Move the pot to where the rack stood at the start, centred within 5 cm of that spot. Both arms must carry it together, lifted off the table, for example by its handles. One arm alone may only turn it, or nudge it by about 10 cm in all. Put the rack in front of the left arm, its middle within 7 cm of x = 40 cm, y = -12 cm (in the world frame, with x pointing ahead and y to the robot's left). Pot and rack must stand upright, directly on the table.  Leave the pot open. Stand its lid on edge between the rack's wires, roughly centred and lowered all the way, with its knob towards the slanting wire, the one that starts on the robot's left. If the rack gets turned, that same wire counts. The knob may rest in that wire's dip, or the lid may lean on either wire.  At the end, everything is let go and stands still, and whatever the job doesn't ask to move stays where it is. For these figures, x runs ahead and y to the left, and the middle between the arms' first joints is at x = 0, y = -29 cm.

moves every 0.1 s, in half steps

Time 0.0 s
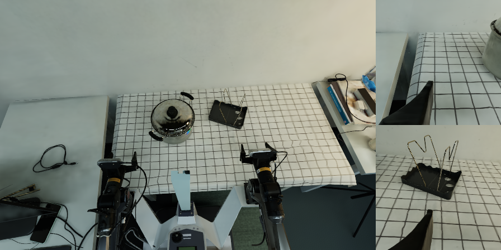C561 R576709340499533594600491504101 L427709332500535594600499501101

R498486504492502506460
R498472506481502511460
R495452518471506517460
R495440528465508520476
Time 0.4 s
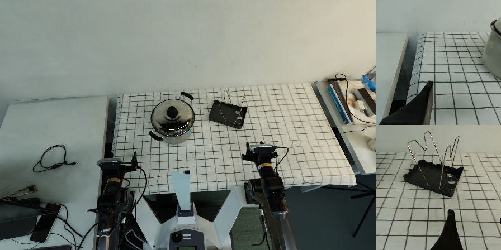C561 R575704341499544590600497503050 L427709332500535594600499501101

R494442544461512518489
R491448554461514518500
R489460568461518518500
R486466575461520514500
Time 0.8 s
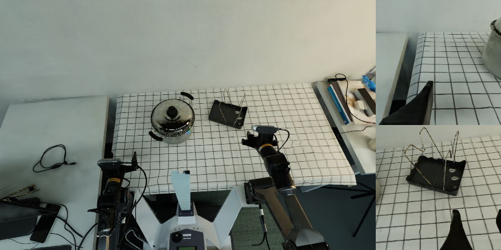C561 R573696350499563578600508495043 L427709332500535594600499501101

R493478558472516509500
R491490560474514505500
R487498567474516505500
R487498565476516505500
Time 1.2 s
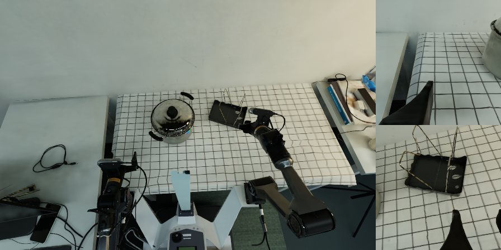C561 R571694360502575567598510485043 L427709332500535594600499501101

R487504567478516503500
R487510563478516501500
R487514559480514499500
R489512552484514499500
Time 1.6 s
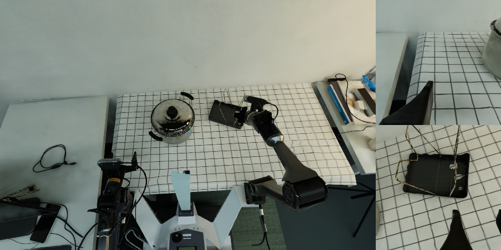C561 R568697370507583556597509476043 L427709332500535594600499501101

R492508534490508498500
R495506528492508498500
R495506524492506498500
R497508524494506498500
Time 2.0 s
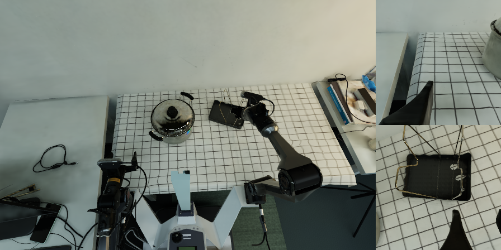C561 R567699375509585551596507472043 L427709332500535594600499501101

R497506522494506498500
R497506520496504498500
R497506520496504498500
R497506520496504498500
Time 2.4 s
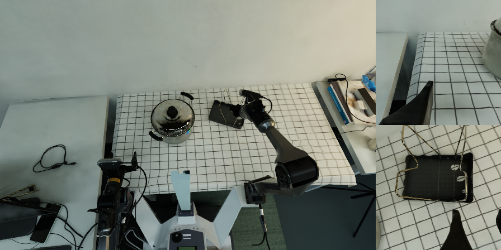C561 R566700377510587549595506469043 L427709332500535594600499501101

R497504516496504498500
R500500510
R502498506
R504498506
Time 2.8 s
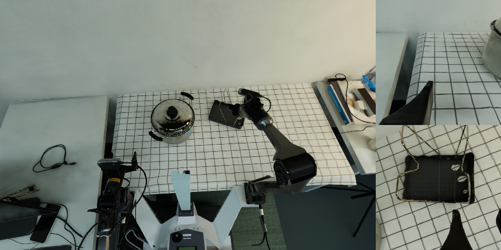C561 R565701378511587548595506468043 L427709332500535594600499501101

R504498506
R502498504
R502498504
hold
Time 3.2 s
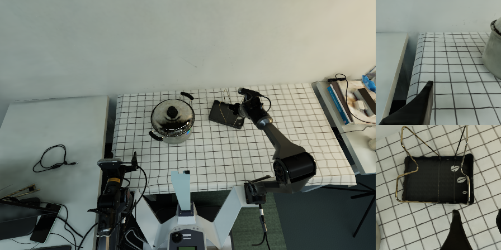C561 R566701379512587547595505468043 L427709332500535594600499501101

hold
hold
hold
R502518508
R503534516
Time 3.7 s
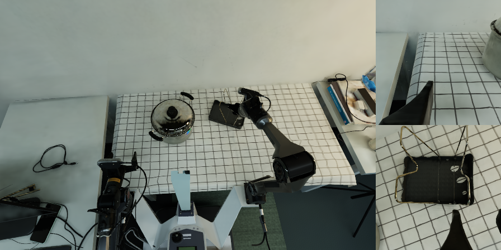C561 R565701380512587547595504468043 L427709332500535594600499501101

R503532516
R503536514
R505534512
R505534512
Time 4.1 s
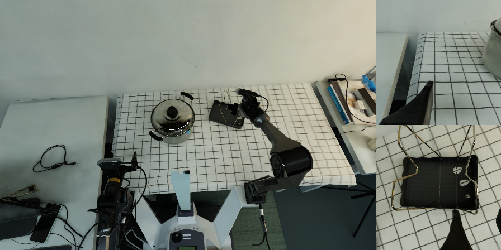C561 R565706382512587547595504468043 L427709332500535594600499501101

R506526508
R506524506
R506522504
R506524506
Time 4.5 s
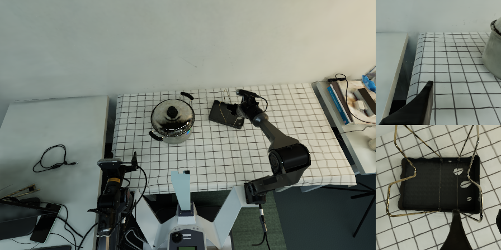C561 R566709384512587548595505468043 L427709332500535594600499501101

R506524506
R506524506
R506518502
R504512500
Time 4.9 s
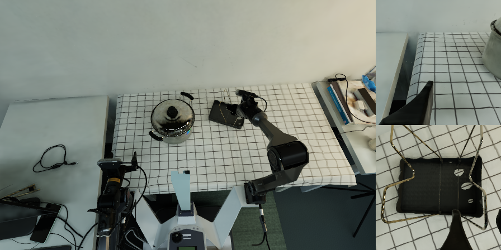C561 R566711385512587548595505468043 L427709332500535594600499501101

R504508498
R504508496
R504508496
R504508496
R502506498
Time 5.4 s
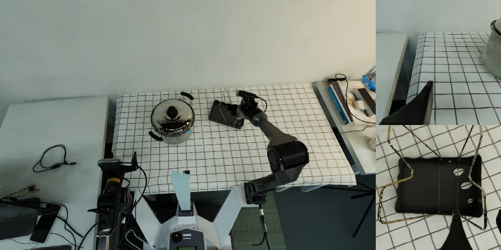C561 R566712385512587547595505468043 L427709332500535594600499501101

hold
hold
hold
R500500500500500500460
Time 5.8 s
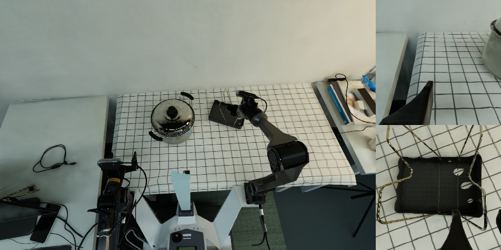C561 R566712385512587547595505468036 L427709332500535594600499501101

R500500500500500500460
R500500500500500500472
R500500500500500500493
hold
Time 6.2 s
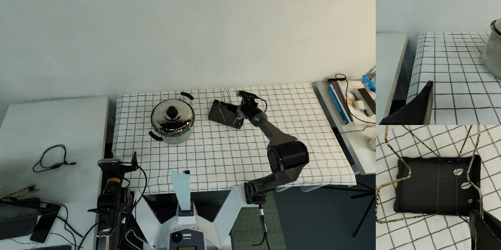C561 R567712385512587547594505467003 L427709332500535594600499501101

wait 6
R500482496
R500464494
R496458466498486498498
R491452439500476500498
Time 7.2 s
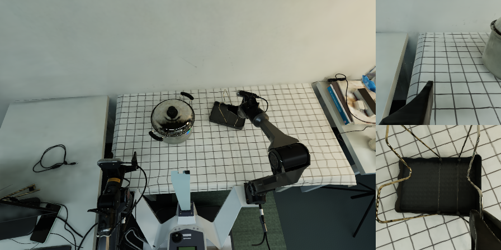C561 R567710382511588546596503471003 L427709332500535594600499501101

R489462449502480502498
R485474445506478504498
R481482435506474506498
R481484435506474506498
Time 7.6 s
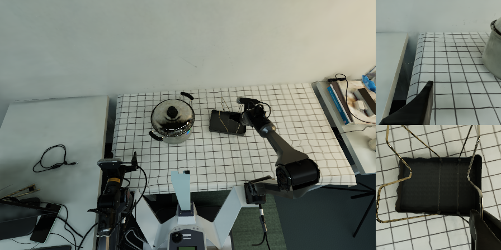C561 R566708370505589545599502485003 L427709332500535594600499501101

R477484433508470506498
R475484431508470506498
R477484437508472504498
R475486435506470504498
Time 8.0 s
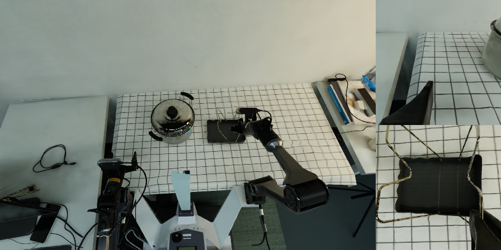C561 R564708359497589546600503502003 L427709332500535594600499501101

R474486429506468506498
R477486437506472506498
R473488433504472506498
R472488428504470506498
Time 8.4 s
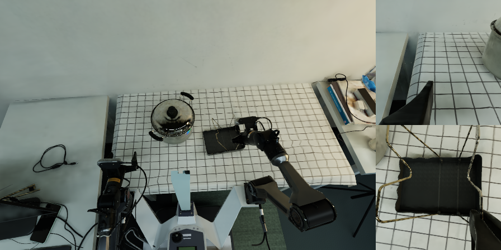C561 R562707347488589545598503519003 L427709332500535594600499501101

R473488439504474506498
R473490441504472506498
R473490445504474506498
R475490447504476506498
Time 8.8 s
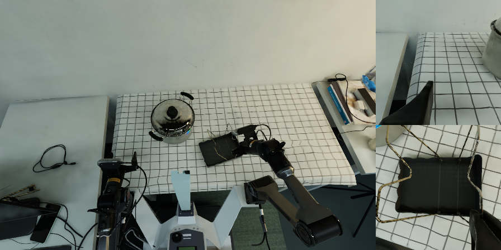C561 R559707337481589542594504534003 L427709332500535594600499501101

R480490463504484506498
R483500475504490506498
R485506483504494506498
R485510485504494506498
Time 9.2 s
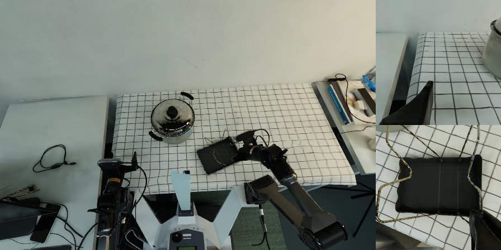C561 R557709331478589540591504542003 L427709332500535594600499501101

R486506491506496506498
R488500497508498508498
R490502502506500506498
R492504504504502506498
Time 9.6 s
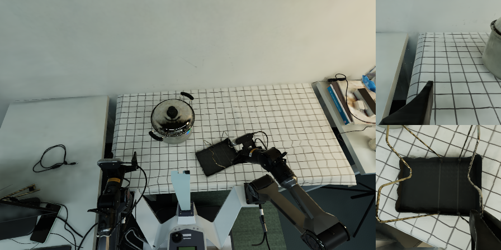C561 R556711330476588541590504543003 L427709332500535594600499501101

R494508504
R494510502
R496506500
R496504500
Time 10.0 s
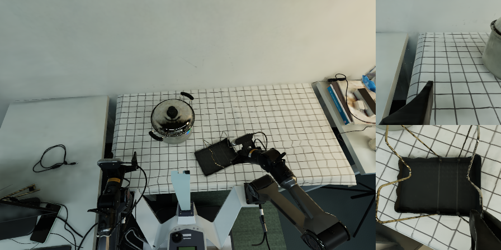C561 R556712331475587542590506543003 L427709332500535594600499501101

R496502500
hold
hold
hold
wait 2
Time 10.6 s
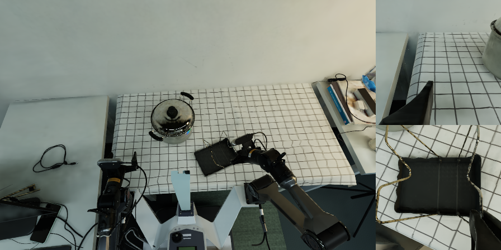C561 R555712331474587542590506543003 L427709332500535594600499501101

hold
hold
R500500500502500500540 L500500500500500500460
R500500500502500500540 L500500500500500500460
R500498500500500500529 L500500500500500500460
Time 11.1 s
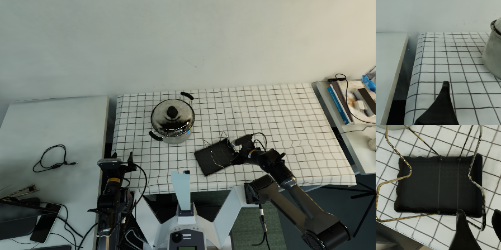C561 R555713330474587542590506543037 L427709332500535594600499501060

R500494502502500500509 L500500500500500500477
R502494502 L500500500500500500489
R500496502
R500496502
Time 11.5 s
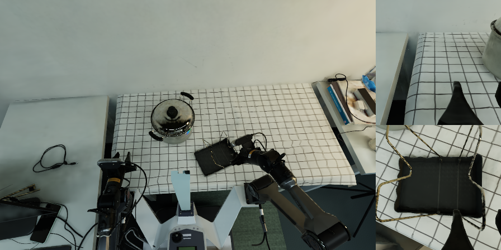C561 R555713330474587543590506543042 L427709332500535594600499501043

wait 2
R502468496 L506496500495500490500
R504438492 L512494501489498481500
R506446492 L510494500489498481500
R496446504496496500500 L514490501487498477500
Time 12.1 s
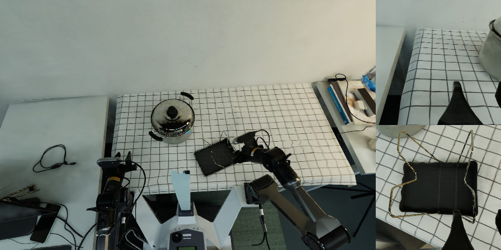C561 R556705330474586544590505543042 L428709332502539592600493501043

R483444517494492500500 L516490501485498475500
R475434527496490500500 L520488503484498469500
R464442538494488502500 L522488503482496467500
R458452546494486502500 L522488505482496467500
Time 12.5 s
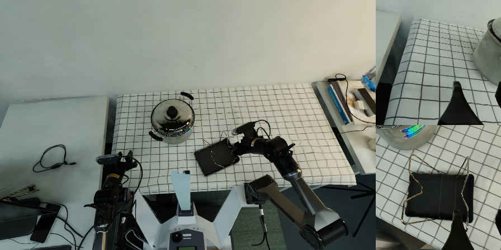C561 R552694336472586543588505547042 L430707332506546588598480504043

R451458554492482502500 L524488505480496467500
R466476536494488502500 L518492503485498477500
R464480540494488502500 L518492505485498477500
R462480548494488502500 L520492505483496475500
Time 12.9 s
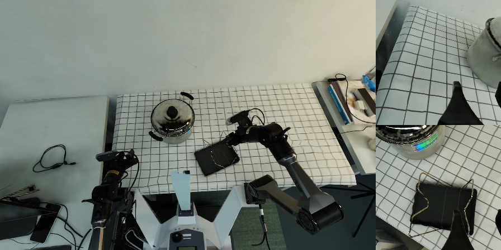C561 R546688344468586540585507553042 L432706333510553584595468508043

R453474562496484502500 L526488507482496469500
R466482542496488502500 L520490505487498477500
R466488544496488502500 L522492507485496477500
R461490552494488502500 L524492509483496475500
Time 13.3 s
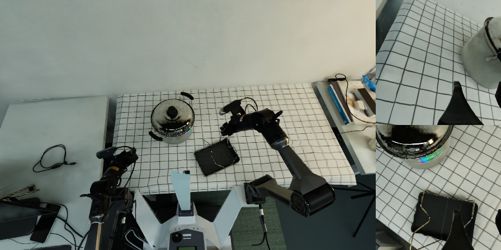C561 R540685353466587536581507558042 L435705334515558580590458513043

R453484566496486504500 L527490511479496471500
R466492546496490504500 L522490507485496477500
R466498546496490504500 L522492507485496477500
R461500556496488504500 L526492509481496477500
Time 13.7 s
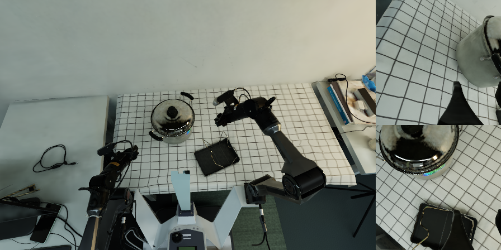C561 R534683362463586534578509563042 L438704335520562576584450519043

R452498570496486504500 L529490511479494473500
R466502548496488504500 L522492509485496479500
R466506548498488504500 L520494509483494481500
R463510556498488504500 L523494511481496481500
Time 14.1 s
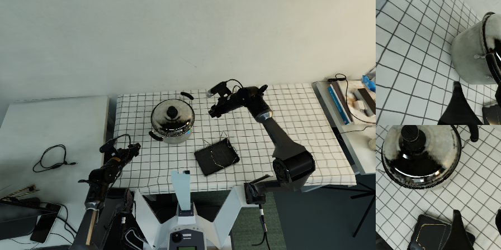C561 R528683372459586531573510567042 L441703337525566571577442527043

R454512570498486504500 L527490515477494475500
R467512550498490504500 L519494511483496481500
R468516548498490504500 L523494511483496479500
R463518556498488504500 L525494513481494479500
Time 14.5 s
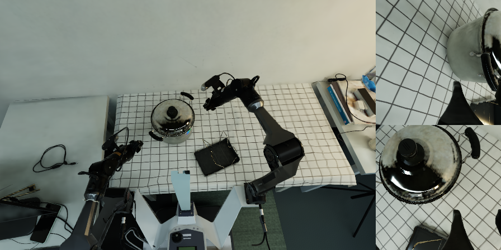C561 R523684382457585529569511571042 L444703339530570565570438535043

R456522570498486506500 L529492517477492477500
R470520549498490504500 L521494513483494481500
R470526547498490504500 L525496511483494481500
R465530552498488506500 L529496513481494479500
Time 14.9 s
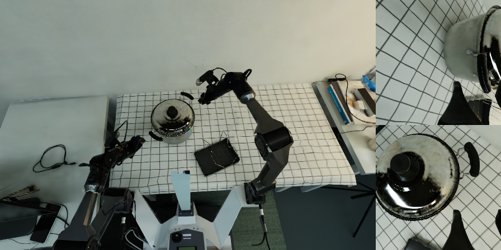C561 R517687391454584527565512575042 L447702341534573560563435543043

R459536566500486506500 L531494518477492475500
R472530545498490506500 L525494513483494481500
R474532541498490504500 L527496513481496481500
R474532543500490506500 L525496513481494481500
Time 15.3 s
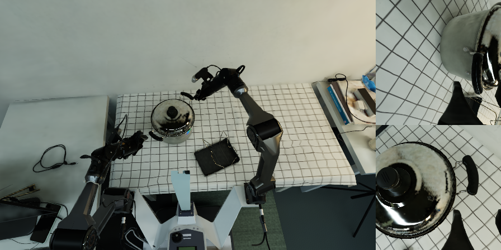C561 R512693400450583525561513578042 L450702344539574554555434552043

R472534545500488506500 L527496513479494481500
R474534539500490506500 L525496511483494483500
R481526527500492504500 L522498509487498487500
R485520521500494504500 L520498507489498487500
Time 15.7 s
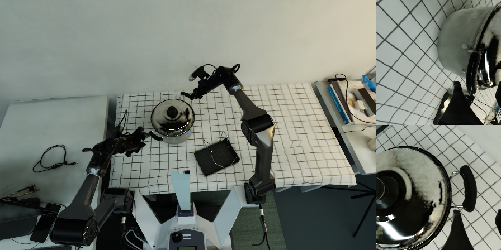C561 R509698406448582523557513581042 L453702346543576550548435559043

R487518519500494504500 L518498505489498489500
R487516517498496504500 L518498505491498490500
R489516515498496504500 L516498505490498492500
R491516512 L516498505490500492500
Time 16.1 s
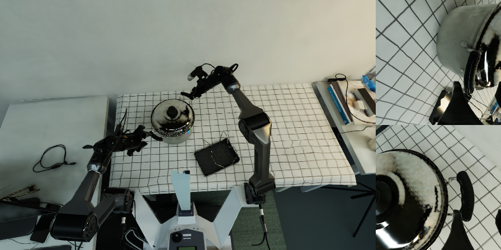C561 R507700409447582523556513582042 L454702347544576547545435562043

R492516510498496504500 L516496505492500492500
R492516510498494504500 L516496503492500492500
R492512510 L512498503492500494500
R494510504 L512498501494500494500
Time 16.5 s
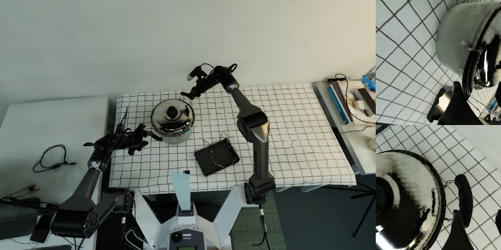C561 R506702411446581522554513583042 L455702347546576545543436564043

R496506500 L510498500494500496500
R498504498 L508498500
R498504498 L508498500
R498504498 L508498498
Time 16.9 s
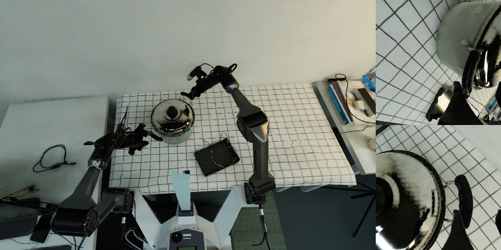C561 R506702411445581522554514583042 L455702348546577544542437565043

R498504498 L508498498
L504498498
L502500500
hold
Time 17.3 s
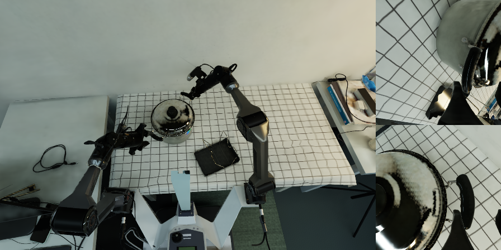C561 R506702411445581521553515583042 L456702347547577543542437565043

hold
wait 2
R488516503 L510514508
R478528509 L517528515
R480526509 L515526515502500500500
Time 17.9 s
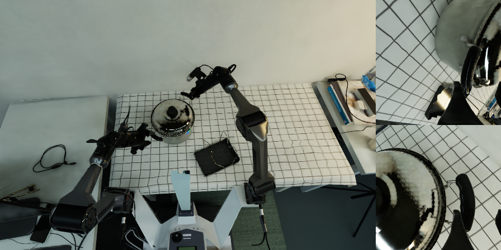C561 R505705412445581520553516583042 L458703349548577543542437565043

R475524511 L511530515
R476520509 L511530513
R476518509 L511530513
R482514507 L508524508
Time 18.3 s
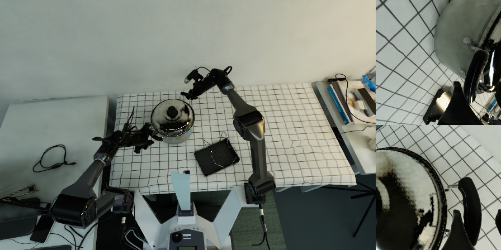C561 R502709412445581519553516583042 L461707351548576543541437566043

R484510507 L506522506
R484508507 L504520506
R482510507 L504522506
R482510507 L504522506
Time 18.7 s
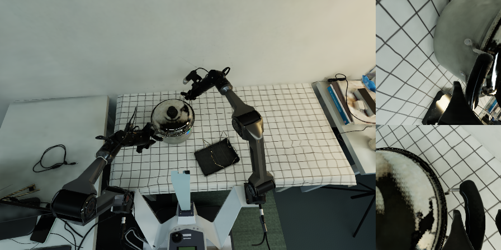C561 R501711413445581519553516583042 L462709352548576543541437566043

R484512507 L504522506
R488506505 L502518502
R490502503 L500514500
R492498504 L498510498
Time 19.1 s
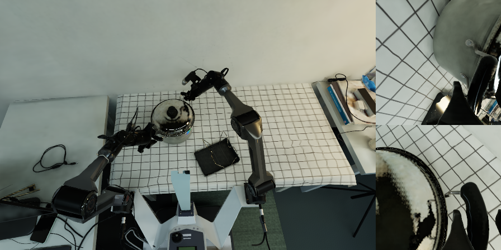C561 R500713414445581519553516583042 L463710353548576543541437566043

R492496502 L496510498
R492496502 L496510498
R492496502 L496510498
R494498502 L496508498
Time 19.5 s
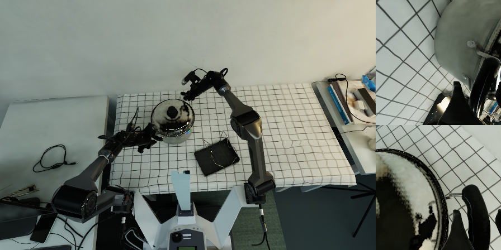C561 R499713414445581520553515584042 L462711353548576543542437565043

L498504498
hold
hold
hold
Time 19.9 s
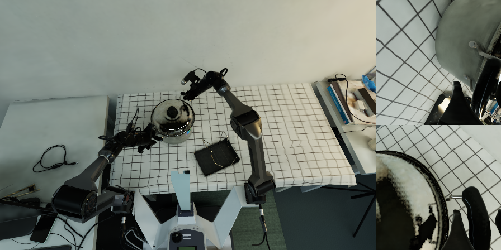C561 R499713414445581521553515583042 L462712353548577543542437565043

R502500500500498498460 L500500500500502500460
R500500500500498498460 L500500500500502500460
R504500502500500498473 L500500500500500500472
R506502504500500500477 L498504496498502500478
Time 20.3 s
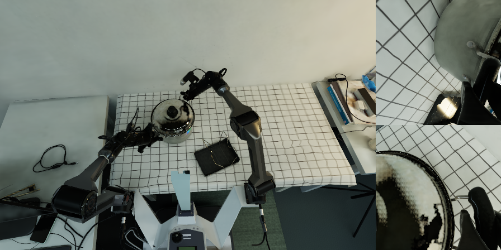C561 R498712413444581520552515584025 L462711353548576544542436565023

R506502504500500500477 L498504496498500500478
R506502502500502498477 L500504496498502500478
R506502502 L500504496
R506502502 L500502496
R506500502
R504500502
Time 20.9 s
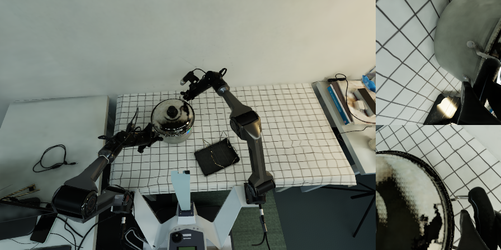C561 R498712413445581520552515584025 L462711353548576544542436565023

R504500502
R504500502
R504500502
R504500502
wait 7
R502484502 L500484498
R502466502 L502468498
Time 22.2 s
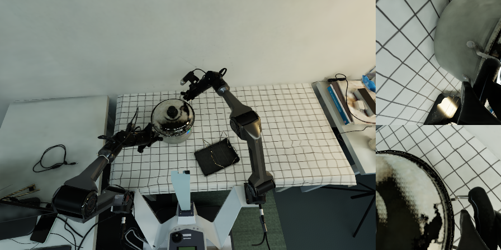C561 R498712413445582519553516583025 L462711353548576543542437565023

R530450505502504500490 L520452509500504500490
R555434513506510502490 L535440520502508500490
R579436520510514504490 L548448534506512500490
R591442525514516505490 L556460543508514498490
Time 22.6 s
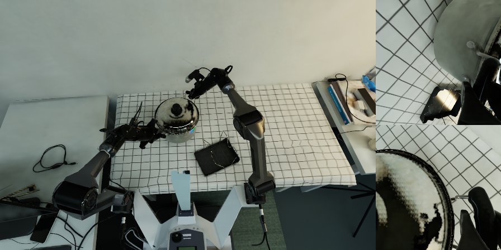C561 R507709412448583518558519580025 L468706355550578538546439564023

R589454524514516505490 L554472541508514498490
R585462524514516505490 L554478541508514498490
R587462524516516505490 L556480541508514498490
R585458526516514503490 L556478541508514498490
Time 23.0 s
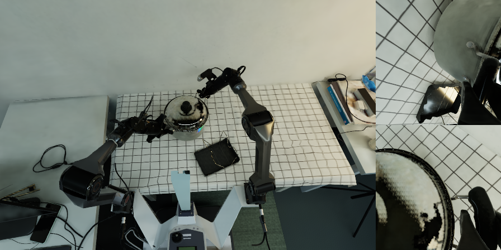C561 R521710413450584522565520573025 L477706360553578533553439560023

R587456526518514503490 L556478543508514496490
R589456524518514503490 L558478543506514496490
R585458524518514503490 L558480541506514496490
R585458524518514503490 L560478541506514496490
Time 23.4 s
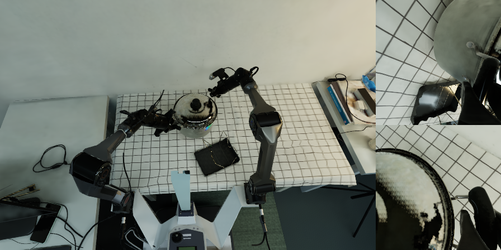C561 R535710415453584526572520567025 L486706366556578528558439554023

R587458522518514503490 L562478541506514496490
R585456522518514503490 L560478539506514496490
R585456522518514501490 L560476541506514496490
R585456522518514501490 L562476543506514496490
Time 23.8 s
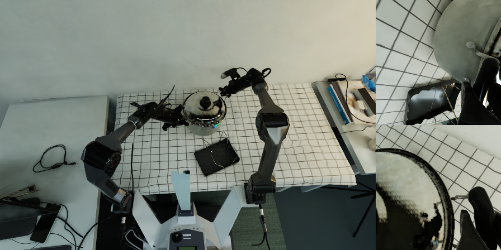C561 R550710416456584530578519560025 L496706372559578523562439549023

R583456522518514501490 L560476541506514496490
R583456520518514501490 L562476541504514496490
R583456520518514501490 L562474543504514496490
R581456520518514501490 L562474541504514496490
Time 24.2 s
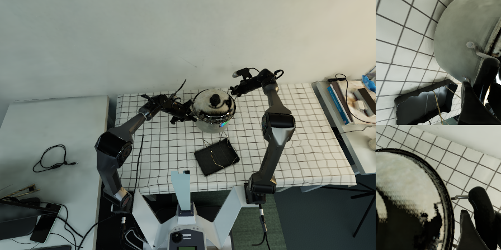C561 R564710417459584535583519552025 L506707379561578517567439542023

R581454520518514501490 L562474541504514496490
R583454518518514501490 L564472541504516498490
R581454518518514501490 L562472539504514498490
R577460518518512501490 L560478537504514498490
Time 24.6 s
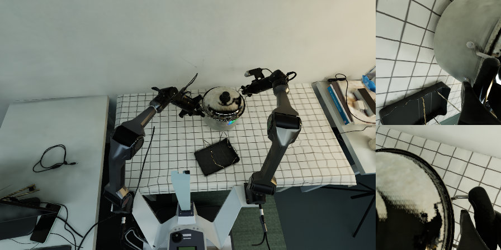C561 R579710417463584539588519543025 L517707386563577511571438534023

R567464519518510499490 L554482535502512496490
R555468519516508499490 L547486530502508498490
R539468520516506499490 L535486526502506498490
R523474521516502501490 L521492517
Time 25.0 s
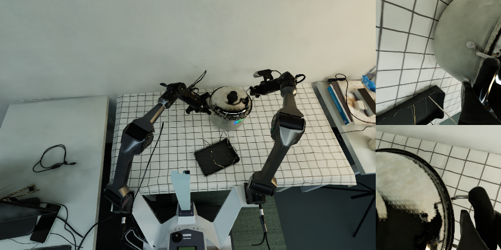C561 R589712417467585542591518536025 L525709390564577506573438530023

R511478523518498499490 L511498513
R503482522518498499490 L505500510
R501482522518498499490 L505500510
R501484522516498499490 L505502510502498498490
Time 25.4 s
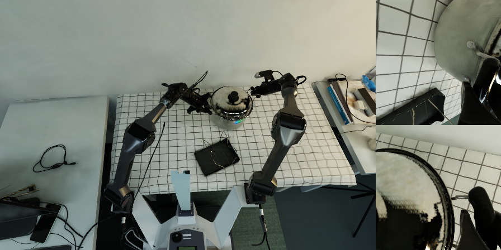C561 R590713418467584543591518536025 L526710391564577506573438528023

R501490520514498499490 L504506508
R499496518514498499490 L502510506
R497500516512498499490 L502514504
R497500516512498499490 L500514502
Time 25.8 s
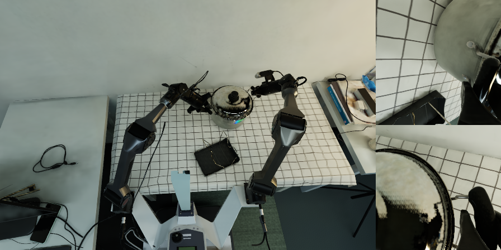C561 R590713418467583546592517536025 L526711391564577507573437527023

R497500514510498500490 L500512502
R497500512508498500490 L500510500
R497500512506498500490 L500510500
R495500512506498500490 L500510500
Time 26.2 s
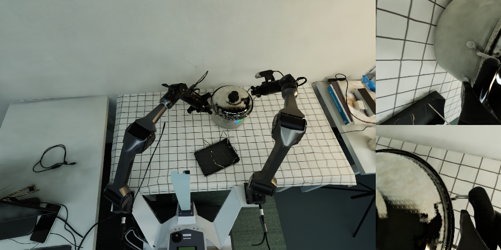C561 R590712419467582546592516537025 L526711392564576507572437527023

R495500512506498500490 L500510500
R498500510506498500490 L500508500
R498502508 L498508498
R498502506 L498508498
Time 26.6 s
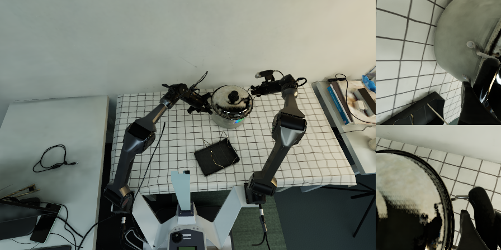C561 R590712420466581548591515538025 L527711392565576508572436528023

R498502504 L498506498
L498506498
L498506498
L498506498
L498506498
L498506498
R498500502500502500519 L498506498498500502520
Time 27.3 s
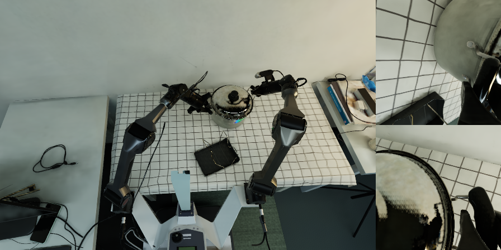C561 R590712420466581548591515538026 L527711392565576508572436528024

R498500502500500500519 L498506498498500502520
R498502502500500500515 L498506498498500500516
R489502489494496504500 L504490506
R487500487494496504500 L504488506
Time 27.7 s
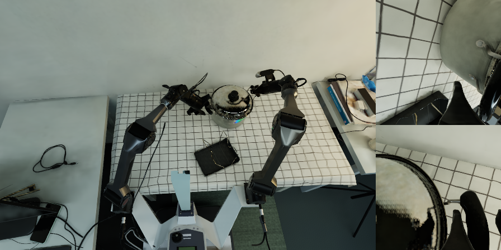C561 R592713422469580551592513537042 L526714391563577506573438530042

R487500487494496504500 L504488506
R489500489496496502500 L504488506
R495466488 L482464501
R501434486 L460440498
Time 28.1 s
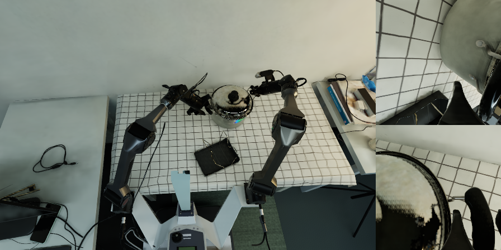C561 R591712420467581548591516537042 L525713390563577505573439530042

R487414479502496498500 L457434470498500502500
R473406475506494494500 L463432444496502504500
R463412472508492494500 L476438427496504504500
R448430467510490493500 L486454417494504504500
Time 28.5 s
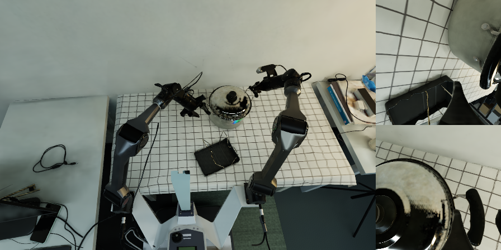C561 R587699416466581549591514540042 L517707382560580500575444534042

R434448461510488493500 L496464412494506506500
R426462456508486492500 L501470408494506506500
R447474469508490492500 L503472430498506504500
R450476467508490492500 L499472432498504502500
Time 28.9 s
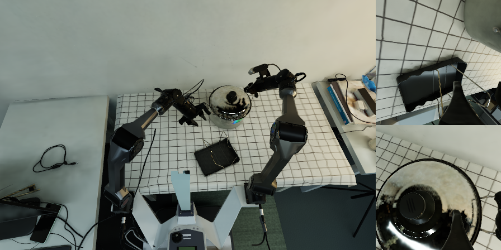C561 R576694410465580548588511547042 L516707369556583493579450535042

R452476466510492493500 L495474434498504502500
R452476464510492493500 L495476432498504504500
R456478468510492493500 L497476440
R469482476508494494500 L500476458502504500500
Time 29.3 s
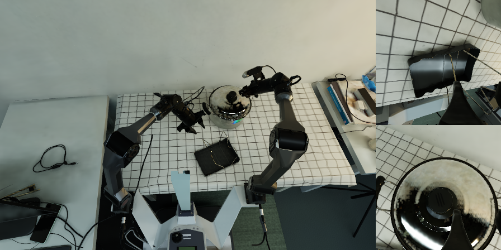C561 R568691404464580549586507551042 L514707358552584488581455536042

R479486481508496496500 L502476468
R483488483508496496500 L501476472504502498500
R483488483508496496500 L501476474504502498500
R483488485508496496500 L503476476
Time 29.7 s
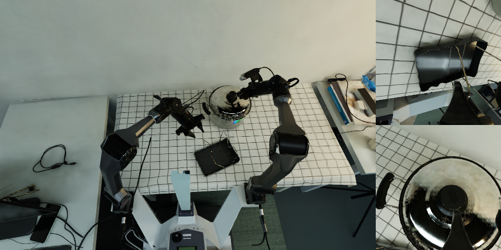C561 R565690401464579550585505553042 L512707354551585486583457536042

R485488487506496496500 L503476480504502498500
R489490489506496496500 L503478482
R489490489506496496500 L503478482
R489492489506498496500 L505478482504502498500
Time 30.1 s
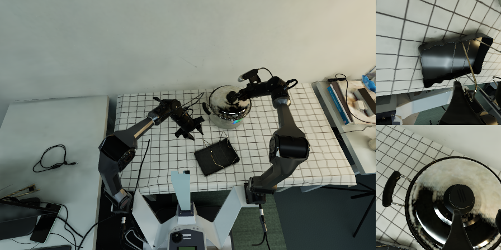C561 R563689399464579550584504555042 L511707351549586485583458537042

R492492494506498496500 L507476488506502496500
R498492498506498496500 L508474494506502496500
R500492500506500498500 L508474496506502494500
R500492500 L508476498506502494500
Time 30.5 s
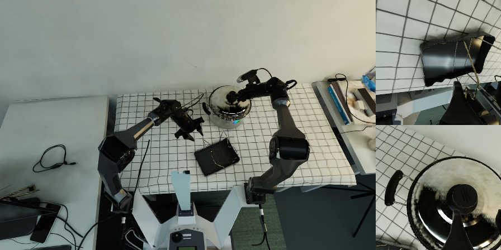C561 R562689398464579550583503555042 L511707350549586485583459537042

R502492500 L508476498506502494500
R500492500 L508476498506502494500
R500494500 L508478498506500496500
L508486500
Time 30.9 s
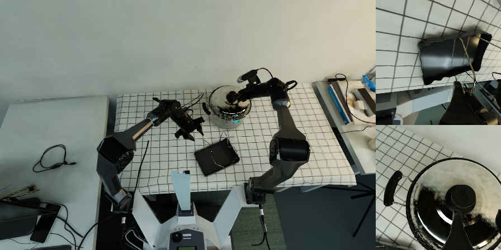C561 R563688398464578551583502555042 L512705349550585486583457535042

L506490502
L502494504
L502496504
L502496504
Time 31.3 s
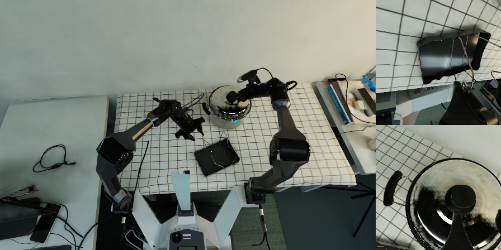C561 R563688398464578552583501555042 L512704349550585486583457535042

hold
hold
hold
hold
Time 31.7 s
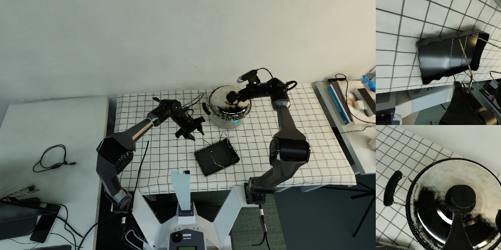C561 R563688398464578552583501555042 L512704350550585487583457535042

R487514511500500500525 L514514495
R479524519500500500525 L527526489
R481526519498500500512 L526528491
R485534519 L522538493
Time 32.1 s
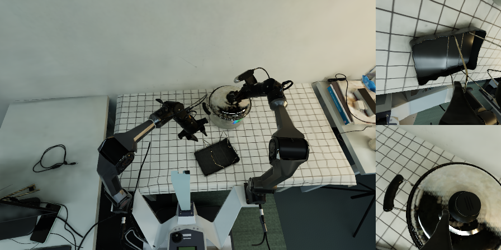C561 R559690400464577553582500557066 L516705348551585488583455533042

R489536519 L516544495
R489536519 L514546495
R493530516 L510538495
R495528512 L508534494
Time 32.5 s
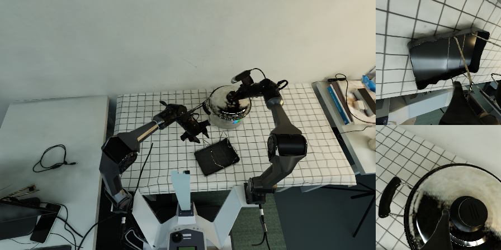C561 R558693403464577552582500557066 L518708348551585488583455533042

R495526512 L508532494
R495526512 L508534494
R495526512 L508536494
R495526512 L508536494
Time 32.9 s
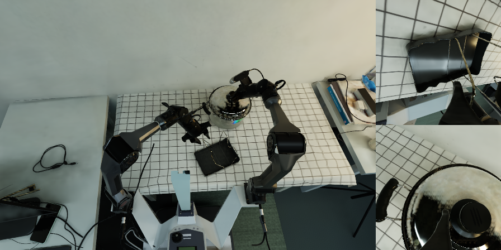C561 R557695404464577552582500557066 L519711348551586489583455533042

R496524510 L506530494
R498520506 L504524494
R500516504 L502520494
R500514502 L500518494
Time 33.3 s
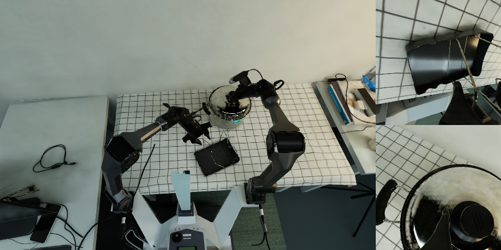C561 R556696405464577552583500556066 L520712348550586489583455534042

R500514502 L500518494
R500514502 L500518494
R500510502 L500516496
R500506502 L500510498
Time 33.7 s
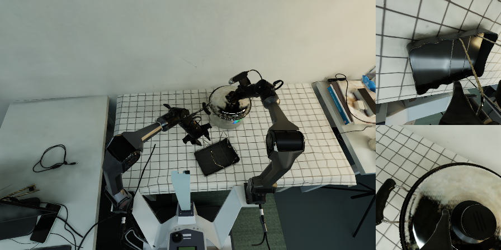C561 R556698405464578551583501556066 L520714347550586487583457535042

hold
hold
hold
hold
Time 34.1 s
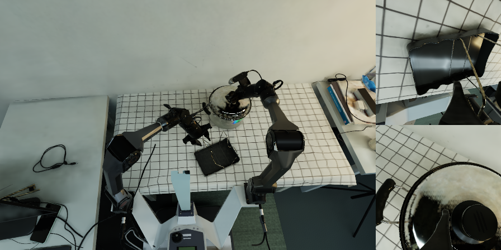C561 R556698405464578551583501556066 L520714347550586487583457535042

R500498500502500500460 L500500500500500500460
R500498500502500500460 L500500500500500500460
R500498500502500500460 L500500500500500500473
R502500500500500500465 L500500500500500500493
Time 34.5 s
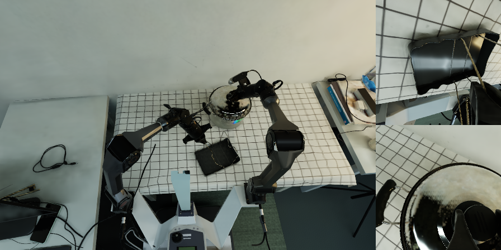C561 R556698405464578551583501556036 L520715347550586487583457535003

R502500500500500500465
R502500500500500500465
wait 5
R500466500 L494480500
R500432500 L490460502500496500498
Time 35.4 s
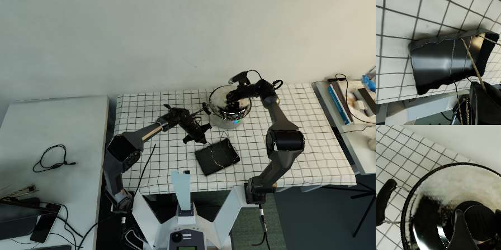C561 R556697405464578550582502557036 L520714347550586487583457535003

R494412498508498492490 L462456508500484500498
R488406497519494483490 L435452519500472500498
R490424498521494483490 L439460519502472498498
R484438497527492481490 L433472523502468498498
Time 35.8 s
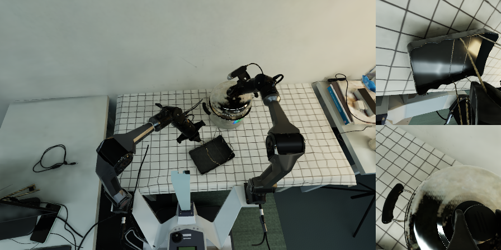C561 R554688404467578553581494559036 L512710348550586491579458545003

R482448495531490480490 L427480524504464498498
R486456497531492480490 L435482523504466496498
R486460499533490478490 L428482528506462496498
R484458499537488476490 L424482532506460496498
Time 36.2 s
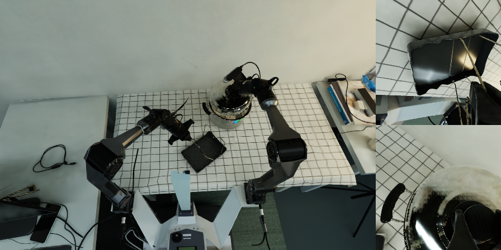C561 R551685403472574561575478562036 L501710350551586500570459558003

R488460501533488480490 L436482529506466496498
R486456503535486478490 L432482529506462498498
R484454503539486476490 L426482530506458498498
R488456503535488480490 L441482525506466498498
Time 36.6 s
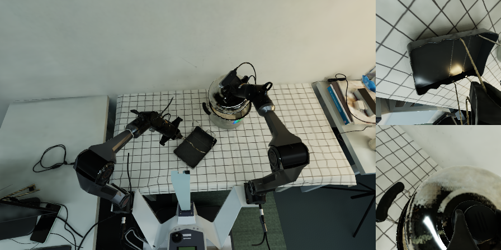C561 R548683402475568568567461564036 L489710353549586510558459570003

R486454505537486480490 L434484529506462498498
R482452505541484478490 L426484530506458498498
R486454505535488482490 L443484523506466496498
R482452505537486480490 L437484527506464498498
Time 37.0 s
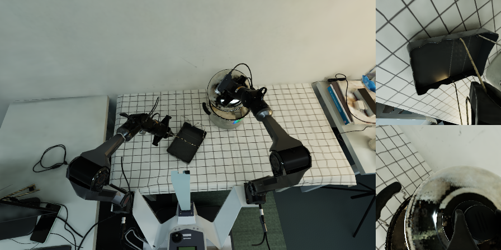C561 R545681403476561575557446562036 L479710355546587519544459580003

R480450505541484478490 L430482531506458498498
R472448505547478474490 L420484534506452498498
R466446504549476474490 L414484538508448498498
R462446504549474474490 L416484538508448498498
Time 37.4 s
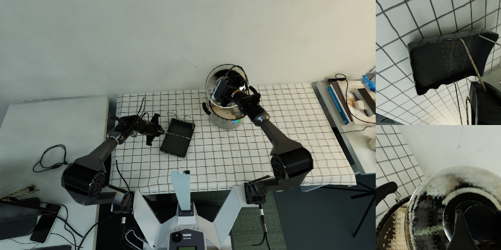C561 R541679403474550582542429557036 L467710359540587529524459588003

R458446502549472474490 L416484538508448498498
R454450500549472476490 L418482538506448500498
R450452496551470477490 L420482540508448500498
R444454491549468478490 L424484540508448500498
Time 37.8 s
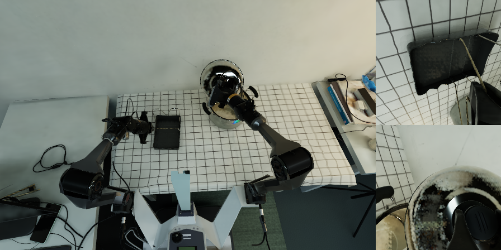C561 R535677403466538586523414546036 L455710363530587539499460591003

R440458489549466478490 L424486542508450500498
R437464485547464480490 L436498537508458500498
R433474483545462480490 L446512533508464500498
R429486476541460482490 L467522526508478500498
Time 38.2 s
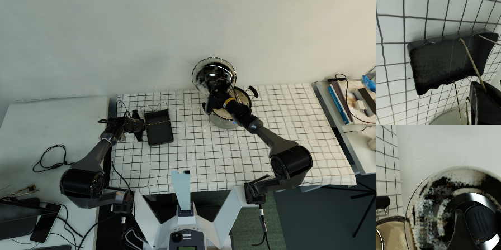C561 R526676400454525585505405530036 L446712367520587545480458589003

R425492472539458482490 L479528519506488500498
R424498462539456486490 L489514515506494500498
R424500458537456488490 L492508508
R444492467528468493490 L494504504
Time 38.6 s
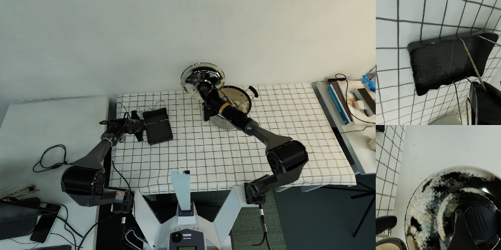C561 R516680396438517577491401515036 L445714369519585548477456587003

R452490466524470495490 L494504502
R456490466520472497490 L494504502
R458492464520472499490 L494504502
R462492468518476499490 L494502502
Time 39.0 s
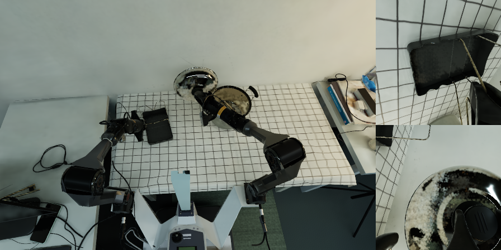C561 R510682391429514570487401506036 L445714369519585549477456587003

R471488477514482501490 L496502502
R475486479512484503490
R477486479510486502490
R477486479510486502490
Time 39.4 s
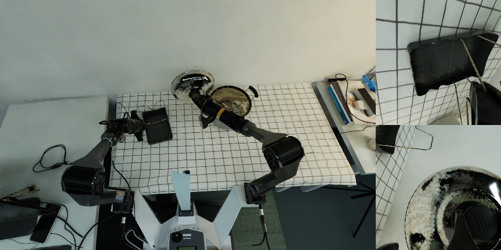C561 R508683389425512565485401502036 L444714369519585549476456586003

R479486479510486502490
R479488479510486502490
R479488479510486502490
R481486483510488502490
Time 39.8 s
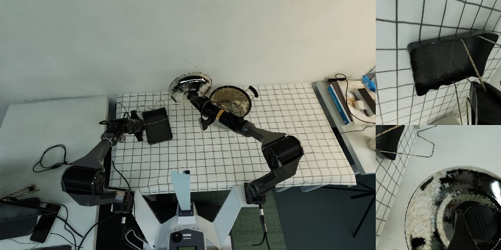C561 R506684386423512562485401499036 L444714369519585549476456586003

R485484485508490504490
R489482489508492504490
R490482492506494504490
R490482492506494504490
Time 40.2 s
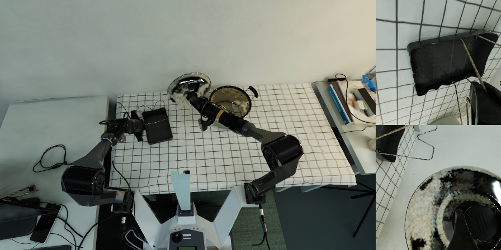C561 R505684386421511561484401498036 L444714369519585549476456586003

R490482494506496504490
R492484494506496504490
R494488496
R498490500
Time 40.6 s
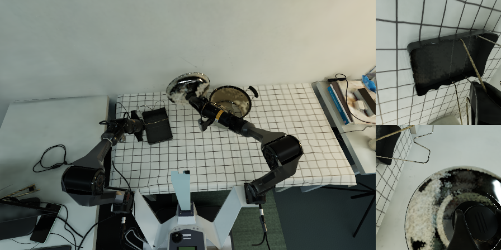C561 R504682385420508560486401496036 L444714369519585549476456586003

R500494500
R500496502
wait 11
R472502493 L500500498500500500540
R447506487 L500500498500500500540
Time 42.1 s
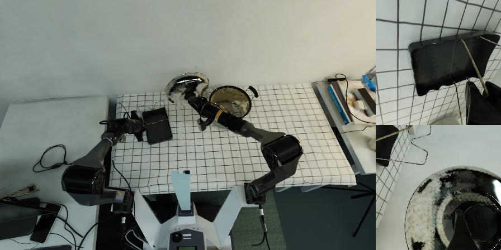C561 R501681384420507559487401494036 L444715369518586548476457587023

R425510482 L497480490502500500529
R421518484 L493460482502500500508
R423520486496504498490 L489448475
R423520486496504498490 L469442472508494502500
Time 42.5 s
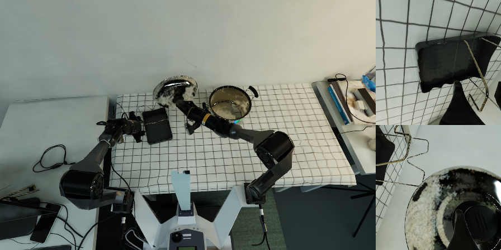C561 R488683380419507559487401493036 L443712366518587546474459587042

R423518486 L451442470510488502500
R423516486 L441446469512484503500
R423516484 L434462465510478502500
R421518482 L428478462510474502500
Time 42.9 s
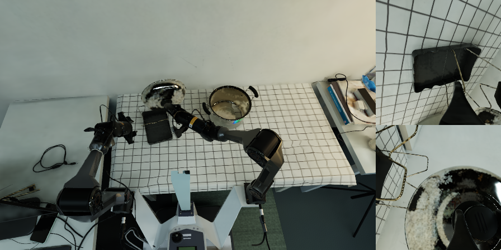C561 R474685377420507559487401494036 L433704361512584552465455582042

R425518482 L430484462510474502500
R433528483 L444488467510480502500
R443532485 L457490474508484502500
R453534488 L469492478506488502500
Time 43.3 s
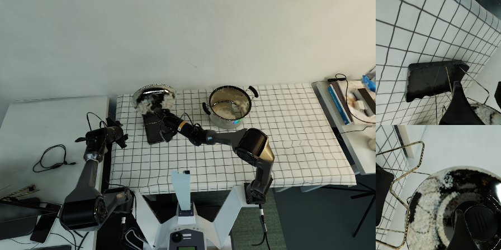C561 R463689374420509559485401495036 L423703356504583556454452575042

R462526490 L477492483506492504500
R478512493 L487492487506496502500
R484508495 L494492494
R486508495 L498494496
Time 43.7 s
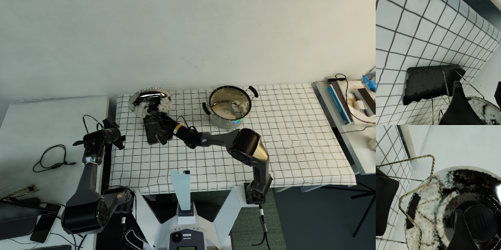C561 R459693373420510559485401495036 L421703355502583556452451573042

R486510495 L500494498
R486510493 L502494498
R486510493 L502494498
R486510493 L502494498
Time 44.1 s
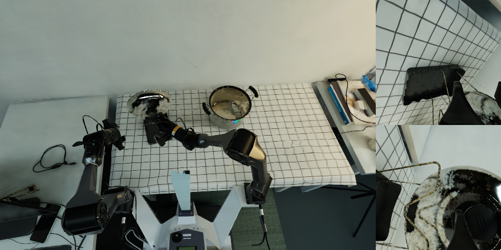C561 R457695372420510560485401495036 L421703354502582557453451573042

R488510493 L502496500
R492506496 L502496502
R496500498
R498496498
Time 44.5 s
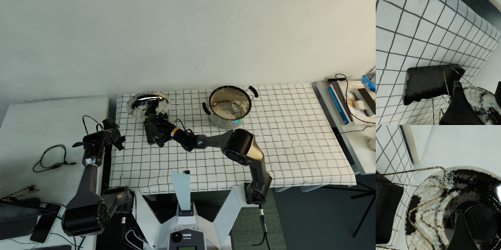C561 R456697372420510560484401495036 L421702354502582557453450573042

R498496498
R498496498
R498496498
hold
hold
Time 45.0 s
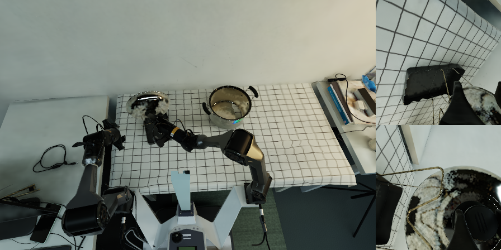C561 R456696372420509560485401495036 L421702354502582558453450573042

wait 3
R502520500
R506538500
R510554500
R514562501
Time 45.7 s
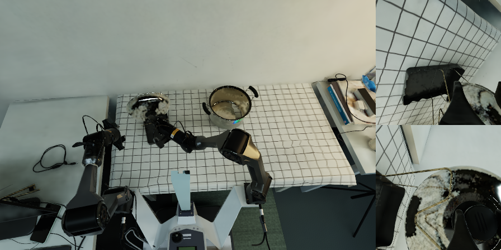C561 R456701372420507560486401494036 L421702354502582558453450573042

R512550499
R512542501
R512536503
R512536503
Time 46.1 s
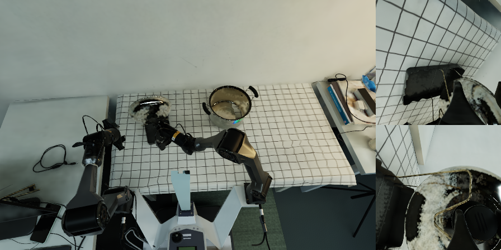C561 R456706372420507560486401493036 L421702354502582558453450573042

R510536500
R510534500
R510530500
R510530500
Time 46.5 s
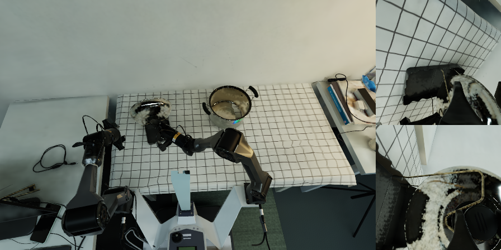C561 R457709372420507560486401493036 L421702354502582558453450573042

R510530500
R510528500
R508524500
R508518498
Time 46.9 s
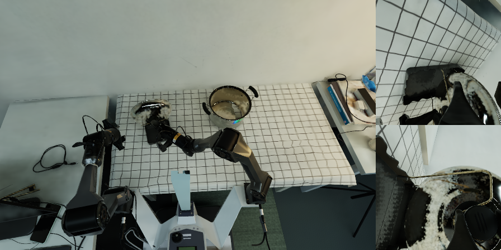C561 R457712372420507560486401493036 L421702354502582558453450573042

R508514498
R508512498
R508512498
R508512498
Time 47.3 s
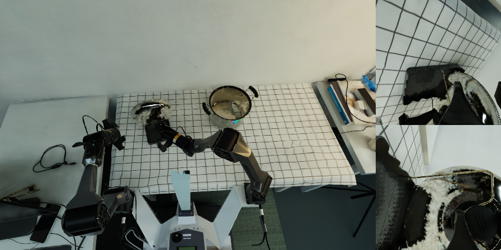C561 R457712372420508560486401494036 L421702354502582558453450573042

R508510500
R506506500
R504504500
R502502502
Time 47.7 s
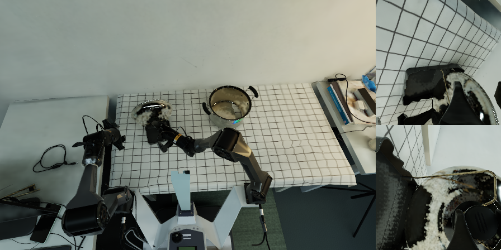C561 R458713372420508559486401494036 L421702354502582558453450573042

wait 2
R502502502500502500531
R502502502500502500531
R502502502500500498526
R500506500498500498506
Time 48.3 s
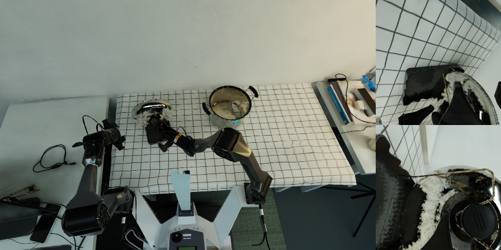C561 R458712372420507560487401493066 L421702354502582558453450573042

R500508498
R498506496
R498506496
R498506498
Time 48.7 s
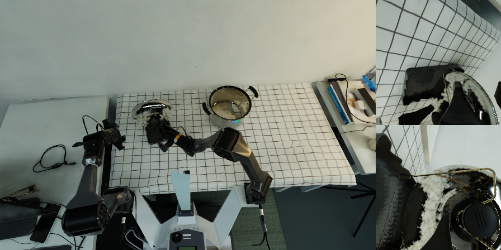C561 R458713372420508560486401494066 L421702354502582558453450573042

R500504498
R517500475
R534498452
R549482438
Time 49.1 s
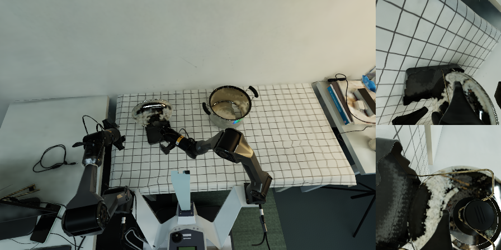C561 R462713368420510560484401495066 L421702354502582558453450573042

R551468444
R544462454
R538466464
R523478477
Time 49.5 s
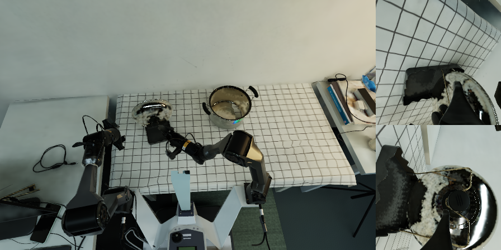C561 R469708361420509560485401495066 L421702354502582558453450573042

R529470473
R542458466
R533464472
R519482485
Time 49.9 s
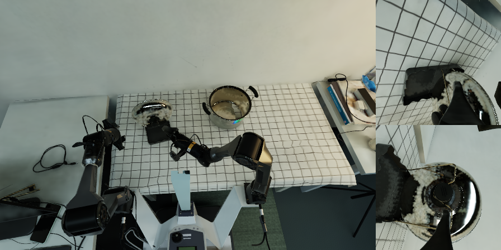C561 R474702357420507560487401494066 L421702354502582558453450573042

R504500494
R502506496
R500504496
R500504496
R500504496
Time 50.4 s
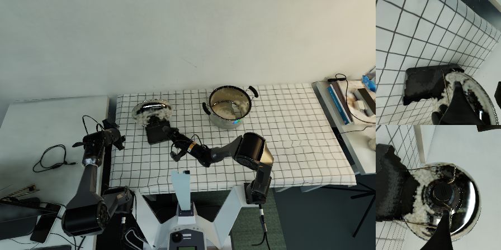C561 R474702357420508560486401494066 L421702354502582558453450573042

hold
hold
hold
hold
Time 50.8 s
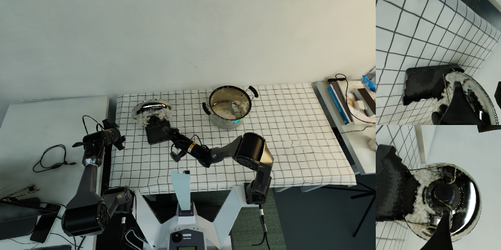C561 R474702356420508560486401494066 L421702354502582558453450573042

hold
hold
hold
hold
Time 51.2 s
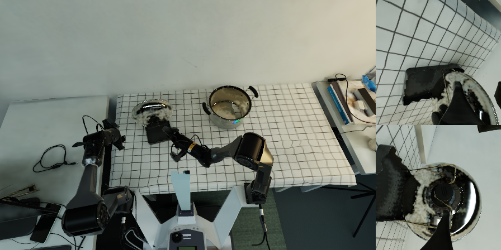C561 R474702356420508560486401494066 L421702354502582558453450573042

hold
hold
hold
hold
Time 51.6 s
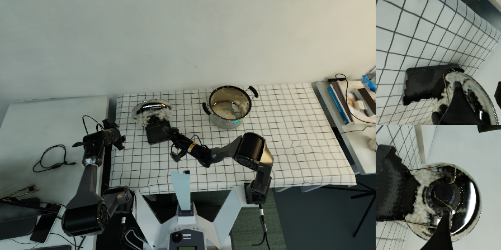C561 R474702356420508560486401494066 L421702354502582558453450573042

done
